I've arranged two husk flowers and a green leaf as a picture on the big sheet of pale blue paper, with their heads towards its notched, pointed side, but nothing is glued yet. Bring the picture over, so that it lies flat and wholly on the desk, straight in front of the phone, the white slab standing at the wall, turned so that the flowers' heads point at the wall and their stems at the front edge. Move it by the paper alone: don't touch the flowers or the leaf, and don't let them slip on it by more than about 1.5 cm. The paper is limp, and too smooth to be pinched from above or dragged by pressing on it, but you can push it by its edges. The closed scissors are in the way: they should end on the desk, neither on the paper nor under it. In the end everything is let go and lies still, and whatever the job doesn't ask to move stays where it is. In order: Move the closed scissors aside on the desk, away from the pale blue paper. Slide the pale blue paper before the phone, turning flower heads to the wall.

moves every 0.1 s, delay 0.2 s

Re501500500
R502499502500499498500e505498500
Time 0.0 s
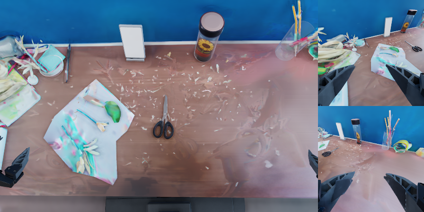C573 R596688273466557574592504539079e570663165 L396686275529558576593502464079e424660163

R504498504499497497500e511496501
R505497506499495495500e517494502
R506496507499494493500e521491502
R507495509499493492500e525488502
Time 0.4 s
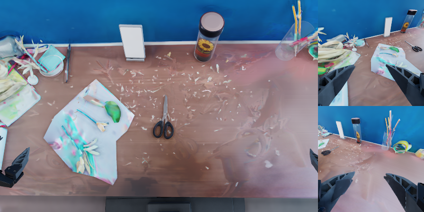C573 R597688274466559573591501542079e573661166 L396686275529558576593502464079e424660163

R508494512498492490500e530486505
R509493514498491489500e534483507
R508491517498489488500e537479510
R507491519497487487500e539476513
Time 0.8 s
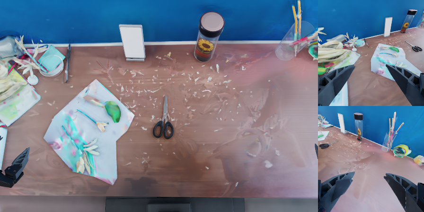C573 R600685279466564569586490550079e583657168 L396686275529558576593502464079e424660163

R504490521497486486500e540473517
R502490524498485485500e539469520
R499490526498484485500e539466524
R496491528497483484500e537463529
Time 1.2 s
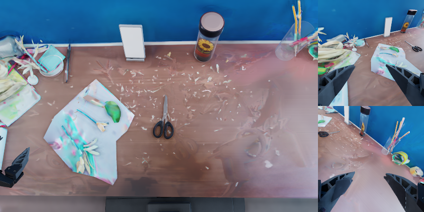C573 R602681287468571562572476565079e598647174 L396686275529558576593502464079e424660163

R492491529497482484500e535461534
R487492531497481484500e531459539
R483494532497480484500e527457544
R477495532496479484500e522456548
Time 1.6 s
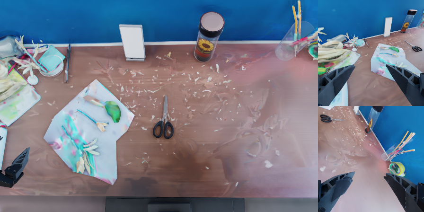C573 R600677298471579553548464580079e611632187 L396686275529558576593502464079e424660163

R472498531496478485500e516457552
R467500531497477485500e509458555
R463504529497477485500e502459557
R457506527496477486500e495462560
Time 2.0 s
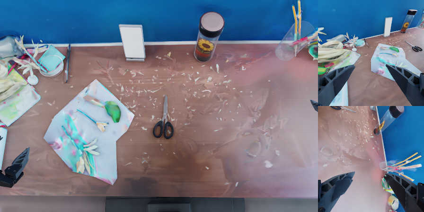C573 R592674310474586544518460590079e619617204 L396686275529558576593502464079e424660163

R453509523496477487500e488463561
R450511520497476487500e481466560
R448514517497475488500e475470559
R445518512496476488500e468475558
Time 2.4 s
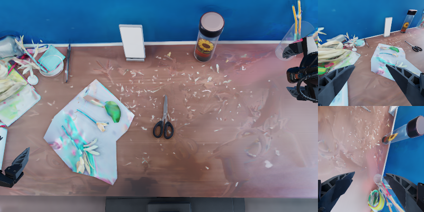C573 R572677321480592532476463590079e615601230 L396686275529558576593502464079e424660163

R444522506495477489500e463479555
R442523501495476490500e459483551
R443525497496477491500e455486547
R444526492496478492500e453490542
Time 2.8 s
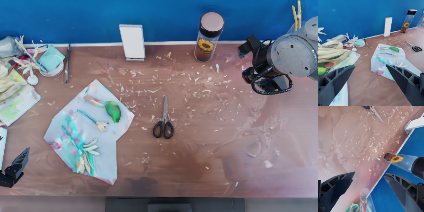C573 R552682325484596524446472580079e604591249 L396686275529558576593502464079e424660163

R446527487495478492500e451494538
R448527484495479493500e450497533
R451527481496480494500e451499528
R455526479496481494500e452501523
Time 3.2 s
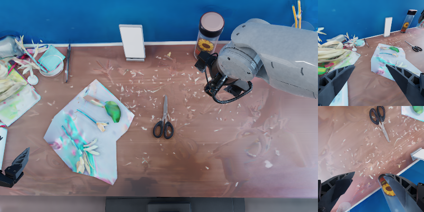C573 R527693321490599513419484557079e582587267 L396686275529558576593502464079e424660163

R458524477496482495500e454503519
R461523477496484496500e457504515
R466521476496486496500e460505511
R471519477497487496500e464505508
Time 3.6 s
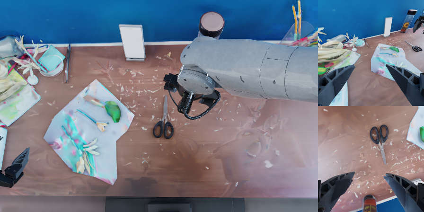C573 R511701313494600507407492537079e566587274 L396686275529558576593502464079e424660163

R475516479497488497500e469505505
R480514482498490498500e474504504
R484511486499493499500e480504502
R490508489499495499500e485503501
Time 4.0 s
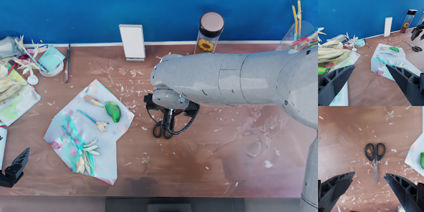C573 R498709303499600501402498517079e550589277 L396686275529558576593502464079e424660163

R494505493499497499500e491502501
R498502498e496502501
hold
hold
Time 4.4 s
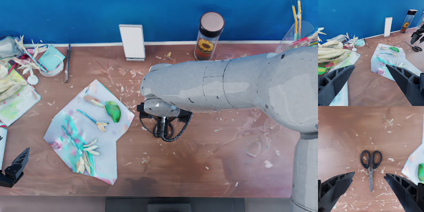C573 R495712299500600500401500511079e545590278 L396686275529558576593502464079e424660163

hold
hold
R499503500500500500466
R498506501500499500466
R498507501500498500478
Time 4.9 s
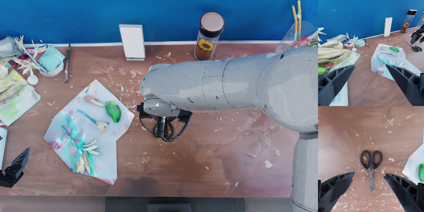C573 R495712299500600500401500511073e545590278 L396686275529558576593502464079e424660163

R499506501500499500495
R500506501e488497499
R500506502e486496498
R502503503501499499500
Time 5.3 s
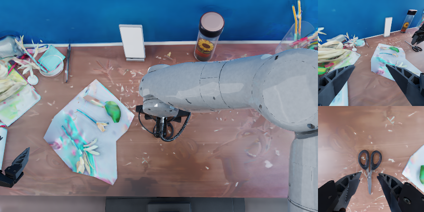C573 R493714299499600500400499510045e543591278 L396686275529558576593502464079e424660163

R502502503
R501503501
R501504501
R501505500e490498499
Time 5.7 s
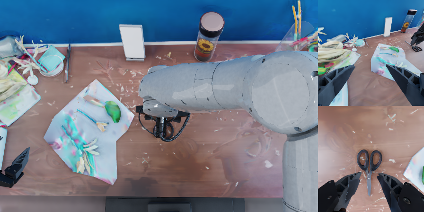C573 R493716300500600500400500509045e540591278 L396686275529558576593502464079e424660163

R501505500e488497498
R502502502
R502502502
R501502502
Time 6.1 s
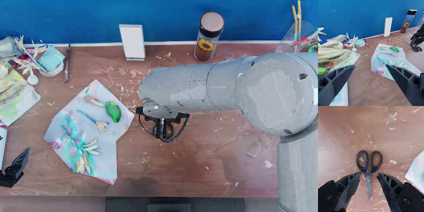C573 R493718299499600500400499509045e538591277 L396686275529558576593502464079e424660163

R501503501
R501503500e491498498
R501502500e490497498
R502501502
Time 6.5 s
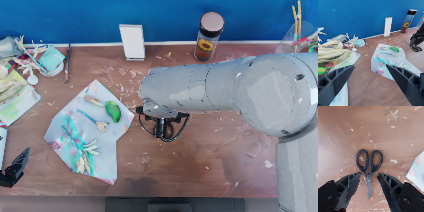C573 R493718299499600500400499509045e537591277 L396686275529558576593502464079e424660163

R502501502
R501502501
hold
hold
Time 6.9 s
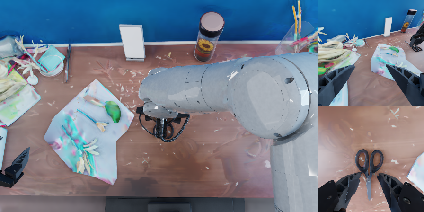C573 R493719300500600500400500509045e535590277 L396686275529558576593502464079e424660163

hold
hold
R501501500
R501502500
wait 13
R500500500500500500485
R500499500500500500485
R500499500500500500461
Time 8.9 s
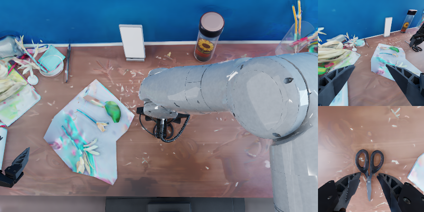C573 R494719300500600500400500509042e535590277 L396686275529558576593502464079e424660163

R500499500500500500469
R500499500500500500483
R500499500500500500483
R500499500500500500483
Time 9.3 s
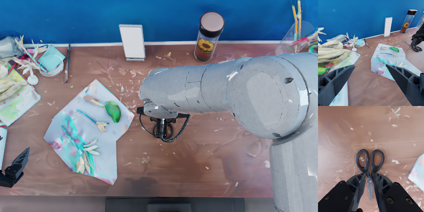C573 R494719300500600500400500509018e535590277 L396686275529558576593502464079e424660163

R500496500
R500494500
R499489500
R499485500
R499485501
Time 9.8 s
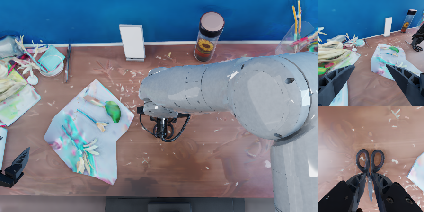C573 R494718300500600500400500509018e535589276 L396686275529558576593502464079e424660163

R499492501
R499497500e497496498
Re496498499
hold
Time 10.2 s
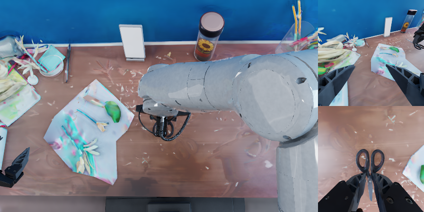C573 R494714300500600500400500509018e536586275 L396686275529558576593502464079e424660163

hold
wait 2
R504500500
R508500499
R513499499
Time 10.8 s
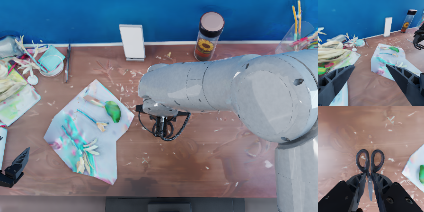C573 R494714300500600500400500509017e535585275 L396686275529558576593502464079e424660163

R515499499
R515499500
R514499500
R515499500
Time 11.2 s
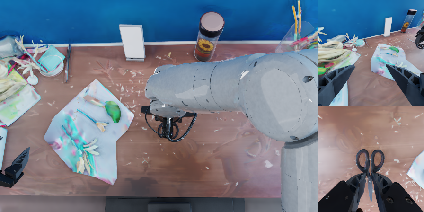C573 R498714299500600500400500509017e537584275 L396686275529558576593502464079e424660163

R514499499
R515499499
R515499499
R515499500
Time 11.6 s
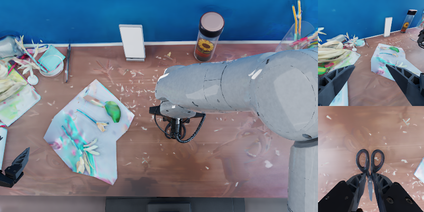C573 R503713298500600500400500509017e541582275 L396686275529558576593502464079e424660163

R514499500
R515500499
R514500499
R514500499
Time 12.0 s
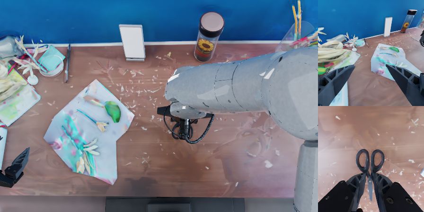C573 R509713298500600500400500509017e544581274 L396686275529558576593502464079e424660163

R515500499
R515500499
R514500499
R514500499
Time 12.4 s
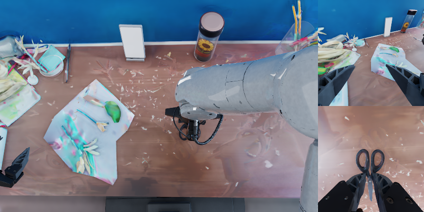C573 R514713297500600500400500508017e546580274 L396686275529558576593502464079e424660163

R514501499
R515501500
R515502499
R514502499
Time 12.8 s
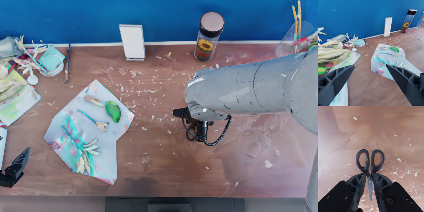C573 R520714296500600500400500509017e550579274 L396686275529558576593502464079e424660163

R513503499
R514504500
R513505499
R508507499
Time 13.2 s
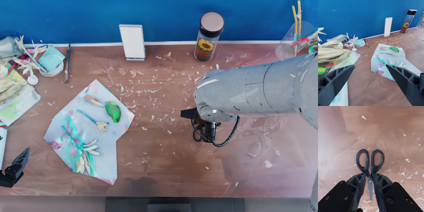C573 R525715296500600500400500508017e552579273 L396686275529558576593502464079e424660163

R503509499
R501509500
R501508500
R500504500500500500523
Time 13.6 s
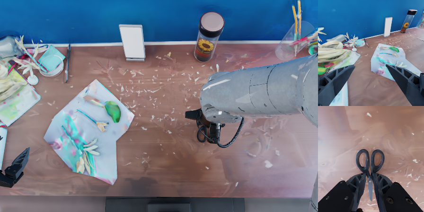C573 R527717296500600500400500509017e553580274 L396686275529558576593502464079e424660163

R500502501500500500523
R500501501500500500519
hold
hold
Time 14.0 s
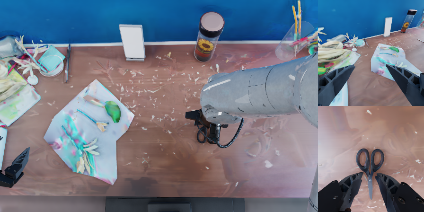C573 R528719296500600500400500509036e553582275 L396686275529558576593502464079e424660163

hold
hold
R500495500500500500519
R500490500500500500519
R500485501500500500511
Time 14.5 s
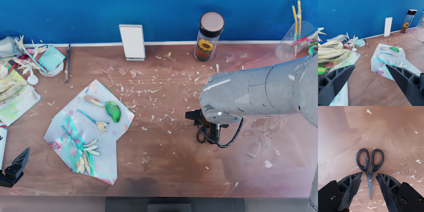C573 R528719296500600500400500509043e553581274 L396686275529558576593502464079e424660163

R500484501
R499483502
R499483501
R498483501
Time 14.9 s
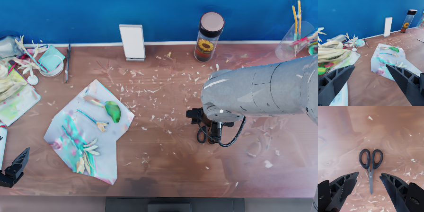C573 R528714296500600499400500509058e554578273 L396686275529558576593502464079e424660163

R498489501
R499495501
R499499500
hold
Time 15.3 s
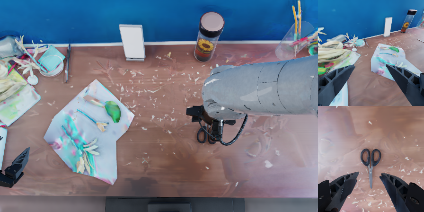C573 R528709296500600500400500509058e554574271 L396686275529558576593502464079e424660163

hold
R492500499500497499500e496501502
R472503495500489497500e483507506
R443507488499479496500e466514511
R415510475498471497500e452522512
R396510459498466498500e444528510
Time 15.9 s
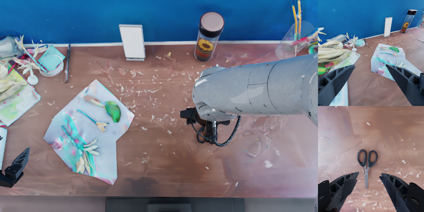C573 R524709295503600500400503503058e552575271 L396686275529558576593502464079e424660163

R386507442498465501500e441532505
R386501429498467504500e443533500
R399495426498472505500e449530495
R420491433498478506500e460525493
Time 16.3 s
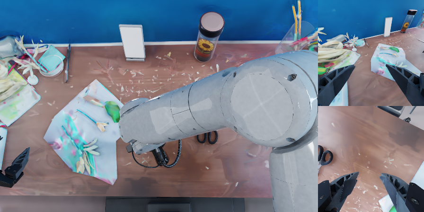C573 R483712277506600501411506455058e530586274 L396686275529558576593502464079e424660163

R450492454498487505500e475516494
R479496479499495502500e490507497
R495499495
hold
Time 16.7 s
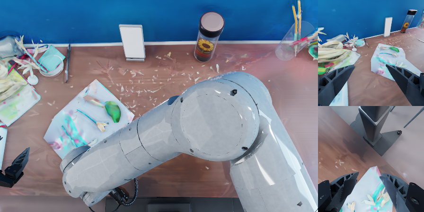C573 R457709255500600500425500434058e516594271 L396686275529558576593502464079e424660163

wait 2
L499500501e499500500
L498501503500501502500e494498501
L496501506500503505500e488496502
L494503508499505508500e482493504
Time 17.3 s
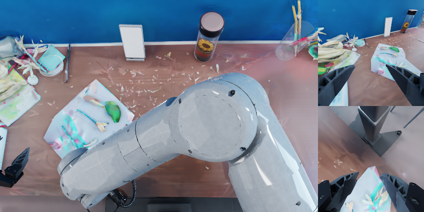C573 R456709254500600500426500433058e515595271 L395686275529558576593502464079e423660163

L491504511499507510500e476490506
L491504514499509512500e471487508
L490505517498510514500e467484511
L490505520498511515500e464481514
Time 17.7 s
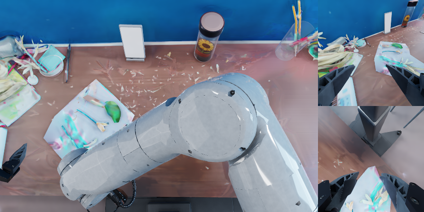C573 R456709254500600500426500433058e515595271 L393686279528561574590511458079e417658164

L491505523499513516500e462477517
L492505525499515518500e461474521
L494506527499517519500e461471526
L497505529499518519500e462468531
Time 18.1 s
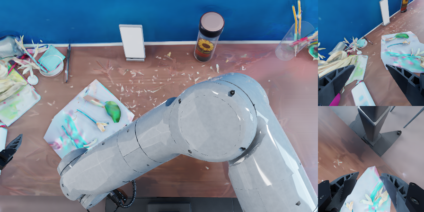C573 R456709254500600500426500433058e515595271 L388687288525569568575531442079e401649170

L500506530499520520500e464465535
L504507532499522520500e467462540
L508508532499523520500e472461545
L511509531499524520500e477460549
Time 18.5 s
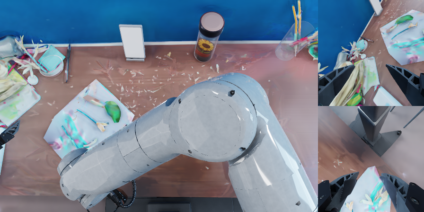C573 R456709254500600500426500433058e515595271 L387688299522575563551546427079e387638180

L515510530498525519500e483459552
L519512528498527518500e490460556
L522513526498528518500e497461558
L525515523497528517500e504463559
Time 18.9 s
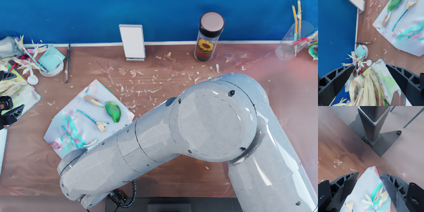C573 R456709254500600500426500433058e515595271 L391690313520581554509554416079e377622199

L529516521497528516500e511465560
L528516517496528515500e517467558
L529516513495528514500e523471557
L530517510495528514500e529474554
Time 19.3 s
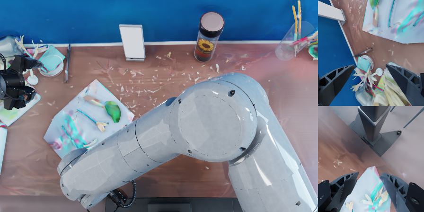C573 R456709254500600500426500433058e515595271 L403696325520589542458546422079e378605226

L530518506494527513500e533478551
L529517503493526512500e537482547
L527516501493525511500e539486542
L526515499494524510500e540488538
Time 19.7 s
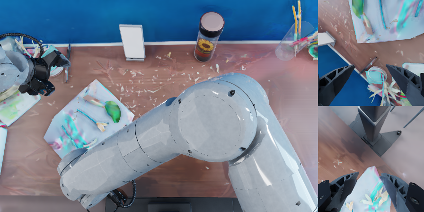C573 R456709254500600500426500433058e515595271 L416702329518595527423530443079e389595247

L524514498494522510500e540491533
L522513496493519510500e540494529
L521511496494517508500e538497524
L518509496494516507500e534498519
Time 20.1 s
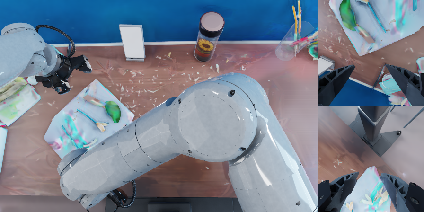C573 R456709254500600500426500433058e515595271 L427707330511599513406515470079e404590263

L515508496495514507500e531499516
L513506497496511506500e527500512
L510505496496509505500e521500509
L506504497498506503500e515501506
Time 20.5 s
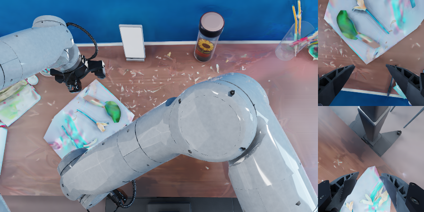C573 R456709254500600500426500433058e515595271 L435710328504600503401504490079e417589271

L504503498499504502500e509500503
Le504500501
hold
hold
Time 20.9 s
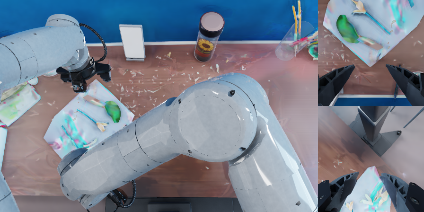C573 R456709254500600500426500433058e515595271 L438711328500600500400500497079e422589273

hold
hold
R499505501 L499503500500500500482
R499508501 L499506501500500500482
R500510501 L499508501500499500489
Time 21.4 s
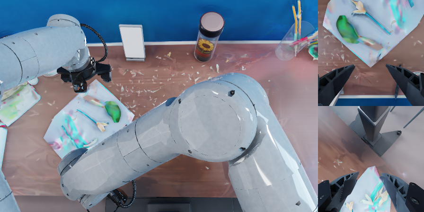C573 R456709254500600500426500433058e515595271 L438711327500600500400500498075e423589273

R500510501 L500508501
R500509501 L500507501
R500508501 L500505501
R500505502 L501503501
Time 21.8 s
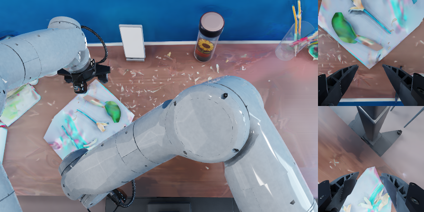C573 R455713254500600500426500433058e514597271 L437714328499600500400499497061e423591274

R501505501 L501503501
R501505501 L501504501e507500502
R501506500 L501504501e508500502
R501505501 L500503501
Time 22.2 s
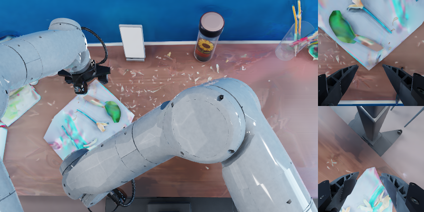C573 R455714254500600500426500433058e513598271 L437716328500600500400500497061e423592274

R501505501 L500503501
R501505501 L501503500
R501505501 L501503500
R501505501 L501503501
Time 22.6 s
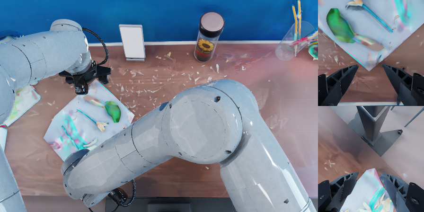C573 R455716254500600500426500433058e513600271 L437717328499600500400499497061e425593275

R501505501 L501503501
R501504501 L501503500
R501504501 L501503500
R501504501 L501503501e507500502
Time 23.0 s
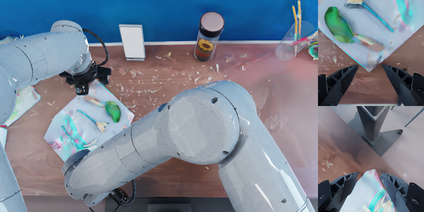C573 R455718254500600500426500433058e512600271 L437718328499600500400499497061e425594275

R501503500 L501503501e508500502
R501503501 L499502501
R501503501 L499502501
R501503501 L501502500
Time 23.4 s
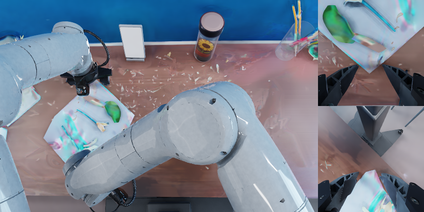C573 R455719254500600500426500433058e512601271 L437719328499600500400499497061e427594276

R501502501 L501502500
R501502501
R501502501
R501502501
R501502501
R501502501
R501502501
R501502501
R501502501
R501502501
R501502501
R501502501
R501502501
R501502501
R501500501 L501500500
R501499501 L501499500
R502499501500499500500
R503499502 L500499500500499500500
R504499503500498500500 L499499500500498500500
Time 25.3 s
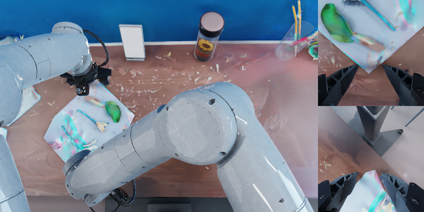C573 R455719254500600500426500433058e512602271 L437720328499600500400499497061e427594276

R504500504
R505500504500498499500 L498499500500497500500
R507500505500497499500 L497499500500497500500
R507500506500497500500 L496499500500496500500
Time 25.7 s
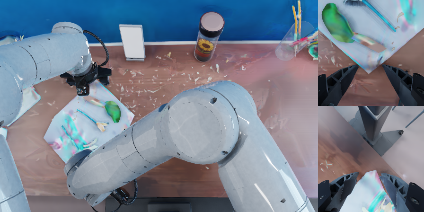C573 R455719254499600500427500431058e512601271 L437720328500600500400500496061e427594276

R509500507500497500500 L495499501500496500500e503498500
R510500507500496500500 L494499501500495500500e503497500
R511500508500495499500 L494499500500495500500
R512500508500495499500 L493499500500494500500
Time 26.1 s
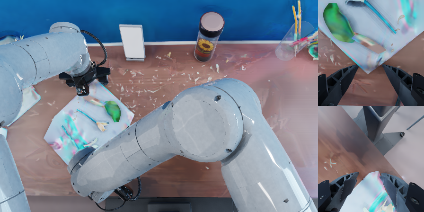C573 R458719256499600500432500427058e514600272 L436720328500600500401500490061e427594276

R513500508500494500500 L493499500500493500500
R515501508500493500500 L492499499501492500500
R516501509500493499500 L491499499501491500500
R516500509500493499500 L491499498500492500500
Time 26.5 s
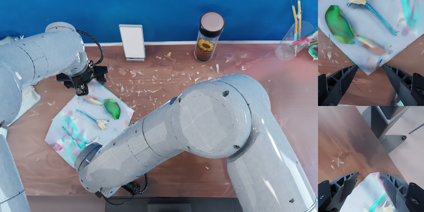C573 R461719258499600500439499421058e517598273 L434720327500600500402500482061e427594276

R516500510501493499500 L492499498500492500500
R516500510501493499500 L493499497500491500500
R516500510500493500500 L493499497500492500500
R515500511500493500500 L492499497500492500500
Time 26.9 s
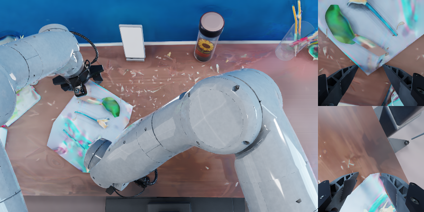C573 R466719261500600500448500415058e520596274 L431720327500600500405500470061e425593275

R516500511500493499500 L492499496500491500500
R515500511500493499500 L493499496500491500500e500496499
R515500511500493499500 L493499495500492500500e500496499
R514499512500492500500 L493499495500492500500
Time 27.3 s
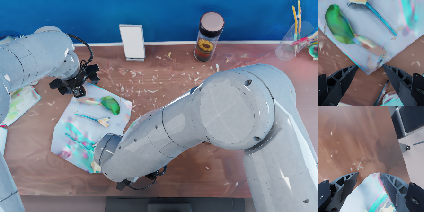C573 R471719264500600500458500409058e524595275 L428719325500600500409500459061e424592275

R514499512500492500500 L493499495499491500500
R514500513501493499500 L493499494500491500500
R514500513501493499500 L494499494500491500500
R514500512500493500500 L494499493500491500500
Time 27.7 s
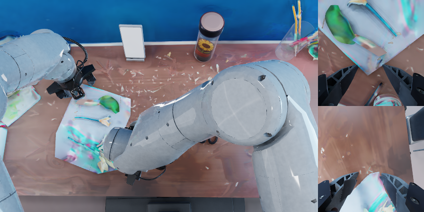C573 R476719268499600500470499405058e527593276 L426720323500600500414500448061e423591274

R514500513500493500500 L494499494500492499500
R513500513500492499500e503492498 L494499492500491499500
R513499513501492499500e501492498 L494499492500491500500
R513499516501492499500 L495499492499491500500
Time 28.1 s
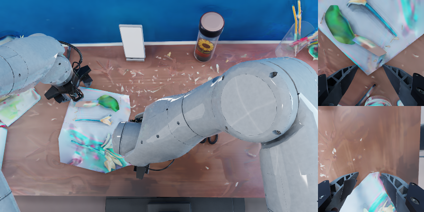C573 R480719272499600499482499402058e530592276 L424719321500600500421500438061e421590273

R512500514500492500500 L495499492499491500500
R512500516501493500500 L494499492500491500500
R511500515501493499500 L495499491500491500500
R511499516500492499500 L495499490500490499500
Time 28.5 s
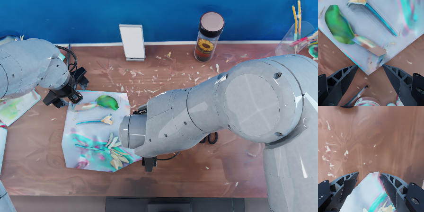C573 R483719277499600499495499400058e531590276 L422719318500600500430500429061e419589272

R510499516500492500500 L496499490500490499500
R510500517501492500500 L496499489500490500500
R510500516501492499500 L497499489500490500500
R510499516501492499500 L497499489500491499500
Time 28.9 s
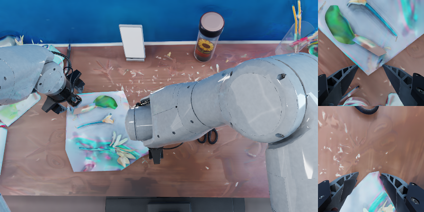C573 R486719282500600499508499400058e532589276 L420719314500600500440500420061e416588270

R509499516501492500500 L497499489500491499500
R508500515501492500500 L498500489500491500500
R507500514501493499500 L499500490500492500500
R506499511500494499500 L500499491499493499500
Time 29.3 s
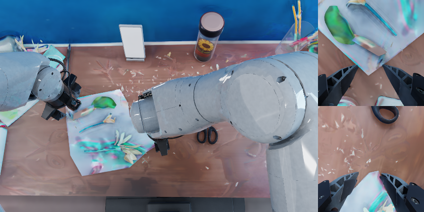C573 R489719287499600500520500402058e532588275 L418719310500600500451500413061e414586268

R505499511500495500500 L499499491499493499500
R504500511501495500500 L499499492500494500500
R504500510501495499500 L500499493500495500500
R504499508500496499500 L501499494500495499500
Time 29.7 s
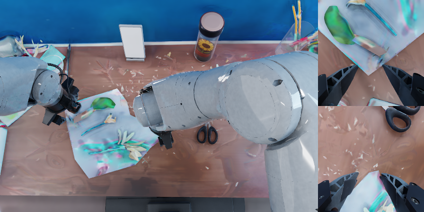C573 R490719291500600499529500404058e531588275 L418719306499600500459499409061e412585267

R504499509500496500500 L501499495500495499500
R503499509501496500500 L500499495501495499500
R503500507 L501499497501496499500
R502500505500498500500e504502502 L501499496500497500500
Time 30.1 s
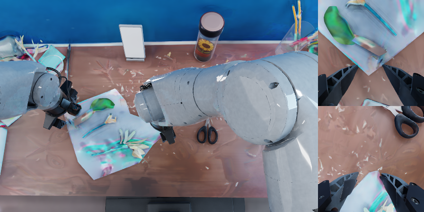C573 R491719294500600499536500407058e531588275 L418719304500600500465500406061e411585266

R503500505500497500500e505502502 L501499497500497500500
R502499505 L501499496500497499500
R501499505500498500500 L501499497500497499500
R502500506500497500500 L500499497500496500500
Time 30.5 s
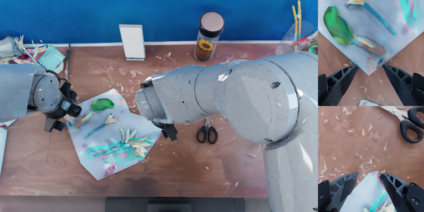C573 R492719295500600500540500408058e531588275 L418719302499600500469500405061e410584265

R502500506 L501499497500496500500
R502500504500498499500 L501499496500497499500
R502500504 L501499497501497499500
R502500504500497500500 L501499497501497499500
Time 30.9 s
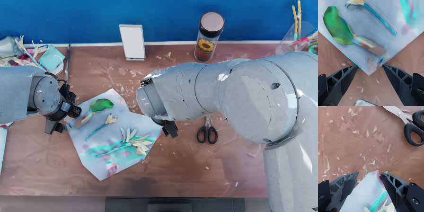C573 R492719297500600500543500410058e531588275 L418719301499600499473499404061e409584264

R503501505 L502499497500497499500
R502502503 L501501498
R502503502 L501502500
R502502501
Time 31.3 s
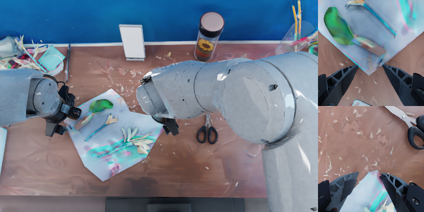C573 R492719298500600500546500411058e531589275 L418719299500600500477500403061e409584263

R502501501
R502501500
R502501500
R502501500
R502501500
R502501500
R502501500
R502501500
R502501500
R502501500
R502501500
R502501500
R502500500 L501500500
R502499500 L501499500
R502499502500498500500 L501499498500498500500
R502499503 L501499497
R502499506500497499500 L502499495500496499500
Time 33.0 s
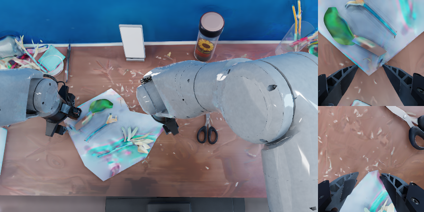C573 R492719299500600500546500411058e531589275 L418719299500600500477500403061e408584263

R502499508500495499500 L501499494500494499500
R501499510501493500500 L502499492501493500500
R502500511501493500500 L503499491501492500500
R502500513500492500500e502505502 L504499487500491499500
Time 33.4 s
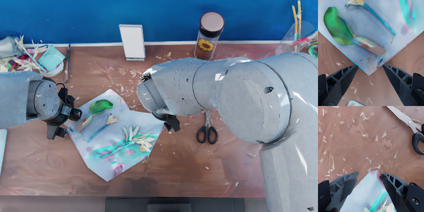C573 R492719301500600500552500415058e530589275 L418719297500600500483500401061e407583262

R501500514500490500500e502506502 L504499486500490499500
R500499514500491500500 L504499486500489500500
R500499514500491500500 L505499486500489499500
R499500514500490500500 L507499487500490499500
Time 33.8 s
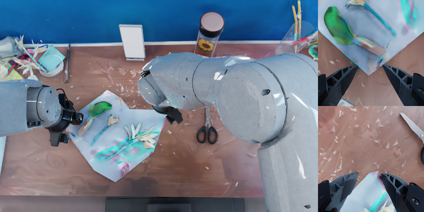C573 R493719306500600500563500422058e530591276 L419719292499600500496500400061e405583260

R499500513500491500500 L507499487500490499500
R499500512501491500500 L508499487500491499500
R499500512501491500500 L508499487500491499500
R498500512500491500500 L509499487500490499500
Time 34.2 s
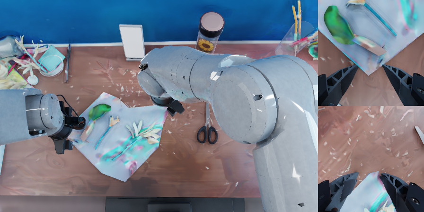C573 R492719311500600500573500432058e529593276 L421719287499600500511500401061e402583258

R497500512500491500500 L509499488500490499500
R497500511500491500500 L510499488500491499500
R497500510500491499500 L510499488500491500500
R497499510500492499500 L510499488500491499500
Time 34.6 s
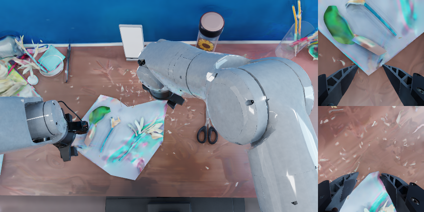C573 R491719315500600500582500443058e527596276 L424719282499600500525500403061e399583256

R496499510501492500500e501509502 L511499489500491499500
R496500510501492500500e502509502 L511499488500491499500
R494500508499492501500 L511499489501492499500
R494500508500492501500 L511500488500491499500
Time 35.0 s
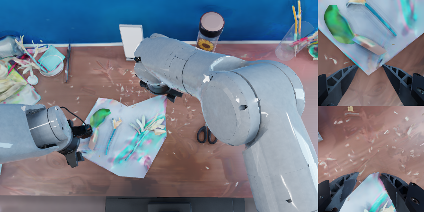C573 R490719319501600501589499454058e526599276 L427719277499600500537500407061e397585254

R494500508500492501500 L512500488500491499500
R494500507500492500500 L512500489500492499500
R495500507500492500500 L512499489500492499500
R496500504500495500500 L508499493500495499500
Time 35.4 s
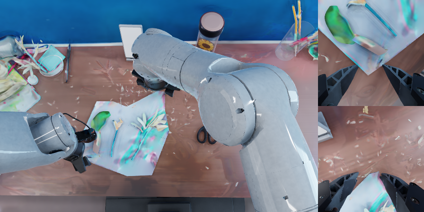C573 R487719322500600500594500465058e525602277 L431719273499600500548500413061e394587252

R497500504500496500500 L508500494500496499500
R496499504500495500500 L508500494500494500500
R496500504500495500500 L509500493500495500500
R497500503500495500500 L509499494500496499500
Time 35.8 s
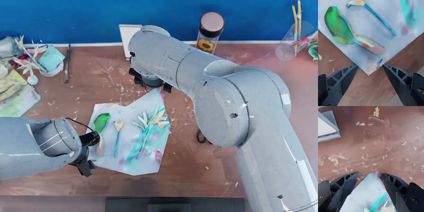C573 R486719324500600500596500473058e524605276 L434719270499600500556500417061e393589251

R497500503500495500500 L508499495500495499500
R497499503501496500500 L507500496500495499500
R497500503501497500500 L507500496500496499500
R497500502500497500500e502505501 L507500496500496499500
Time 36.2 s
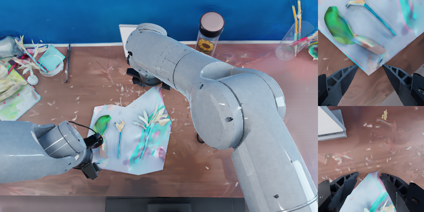C573 R484719325500600500598500480058e522606276 L437719268499600500561500421061e392590251

R497499503500497500500e502506501 L506499497500497499500
R497499501499498501500 L506499497500497500500
R498500502500498500500 L505500498
R498500502500498500500 L506500498501498499500
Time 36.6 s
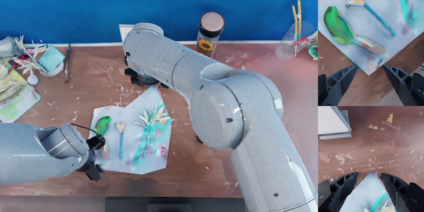C573 R483719325500600500599500485058e522608276 L438719266499600500565500424061e392591251

R498499501 L505500497500497499500
R498499501500498500500 L504499498
R498499501 L504499499500498499500
R498500502500498500500 L504499498501497500500
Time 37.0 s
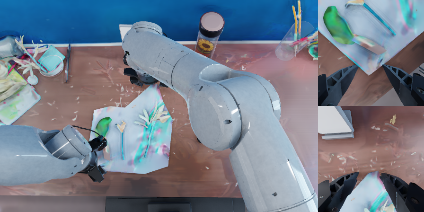C573 R483719326500600500599500487058e522609276 L440719265500600500567500426061e392592252

R499500502500498500500 L505500498
R498500501500498500500 L506500498500498499500
R498499501500498500500 L505500498500498499500
R498499502501498500500 L504499498500497499500
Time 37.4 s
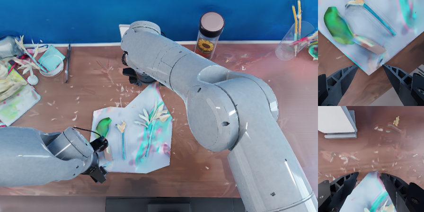C573 R482719326500600500599500490058e521610276 L441719264499600500569501428061e393592252

R498500502501498500500 L504499498
L503500500
L503500500
hold
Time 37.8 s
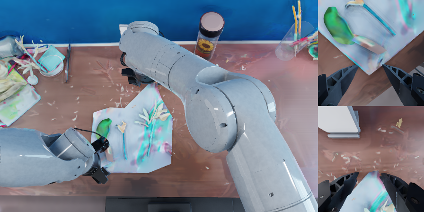C573 R481719327500600500600500493058e521610275 L442719263500600500571500430061e393593252

hold
hold
R501495501 L500495500
R501491502 L499492499
R500487502 L497488499
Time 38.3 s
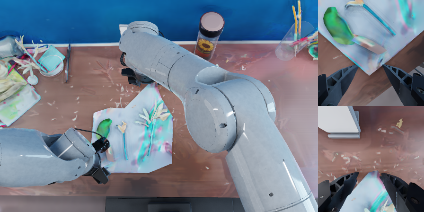C573 R481719327500600500600500493058e521610275 L443719263500600500571500430061e392593252

R500485502 L497486498
R501484502 L498484498
R501485502 L498486499
R501485501 L497486498
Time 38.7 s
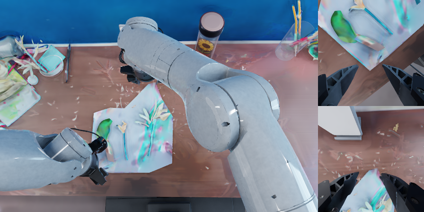C573 R481715327501600500600499494058e521607275 L442715263500600500571500430061e391590249

R500485501 L496486497
R501484501 L497485497
R500484501 L497485498
R500484501e508491501 L496485497
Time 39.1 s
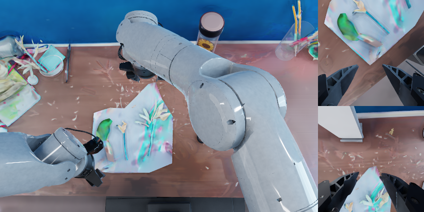C573 R481709327501600500600499494058e522602275 L440709261500600500571500430061e389586243

R500488501e508494502 L497489498
R499494501 L499495500e503492499
R500498500 Le505494503
hold
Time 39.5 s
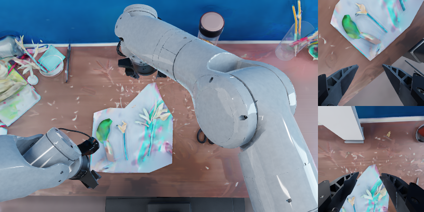C573 R481704327501600500600499494058e524599276 L439704261500600500571500430061e387583238

hold
hold
hold
hold
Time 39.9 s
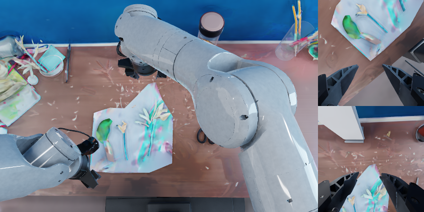C573 R481704327501600500600499494058e524599276 L439704261500600500571500430061e388582239

hold
hold
hold
hold
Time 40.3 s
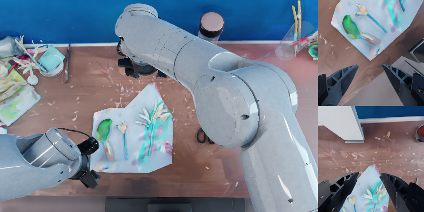C573 R481704327500600500600500493058e524599276 L439704261500600500571500430061e388582239

hold
hold
hold
hold
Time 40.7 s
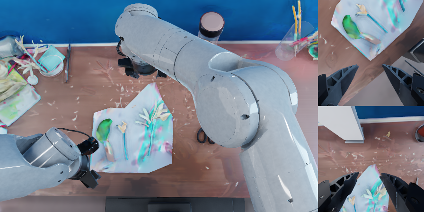C573 R481704327500600500600500493058e524599276 L439704261500600500571500430061e388582239

hold
hold
hold
hold
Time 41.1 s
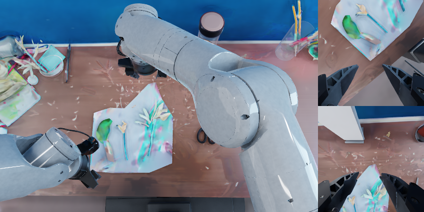C573 R481704327500600500600500493058e524599276 L439704261500600500571500430061e388582239

done
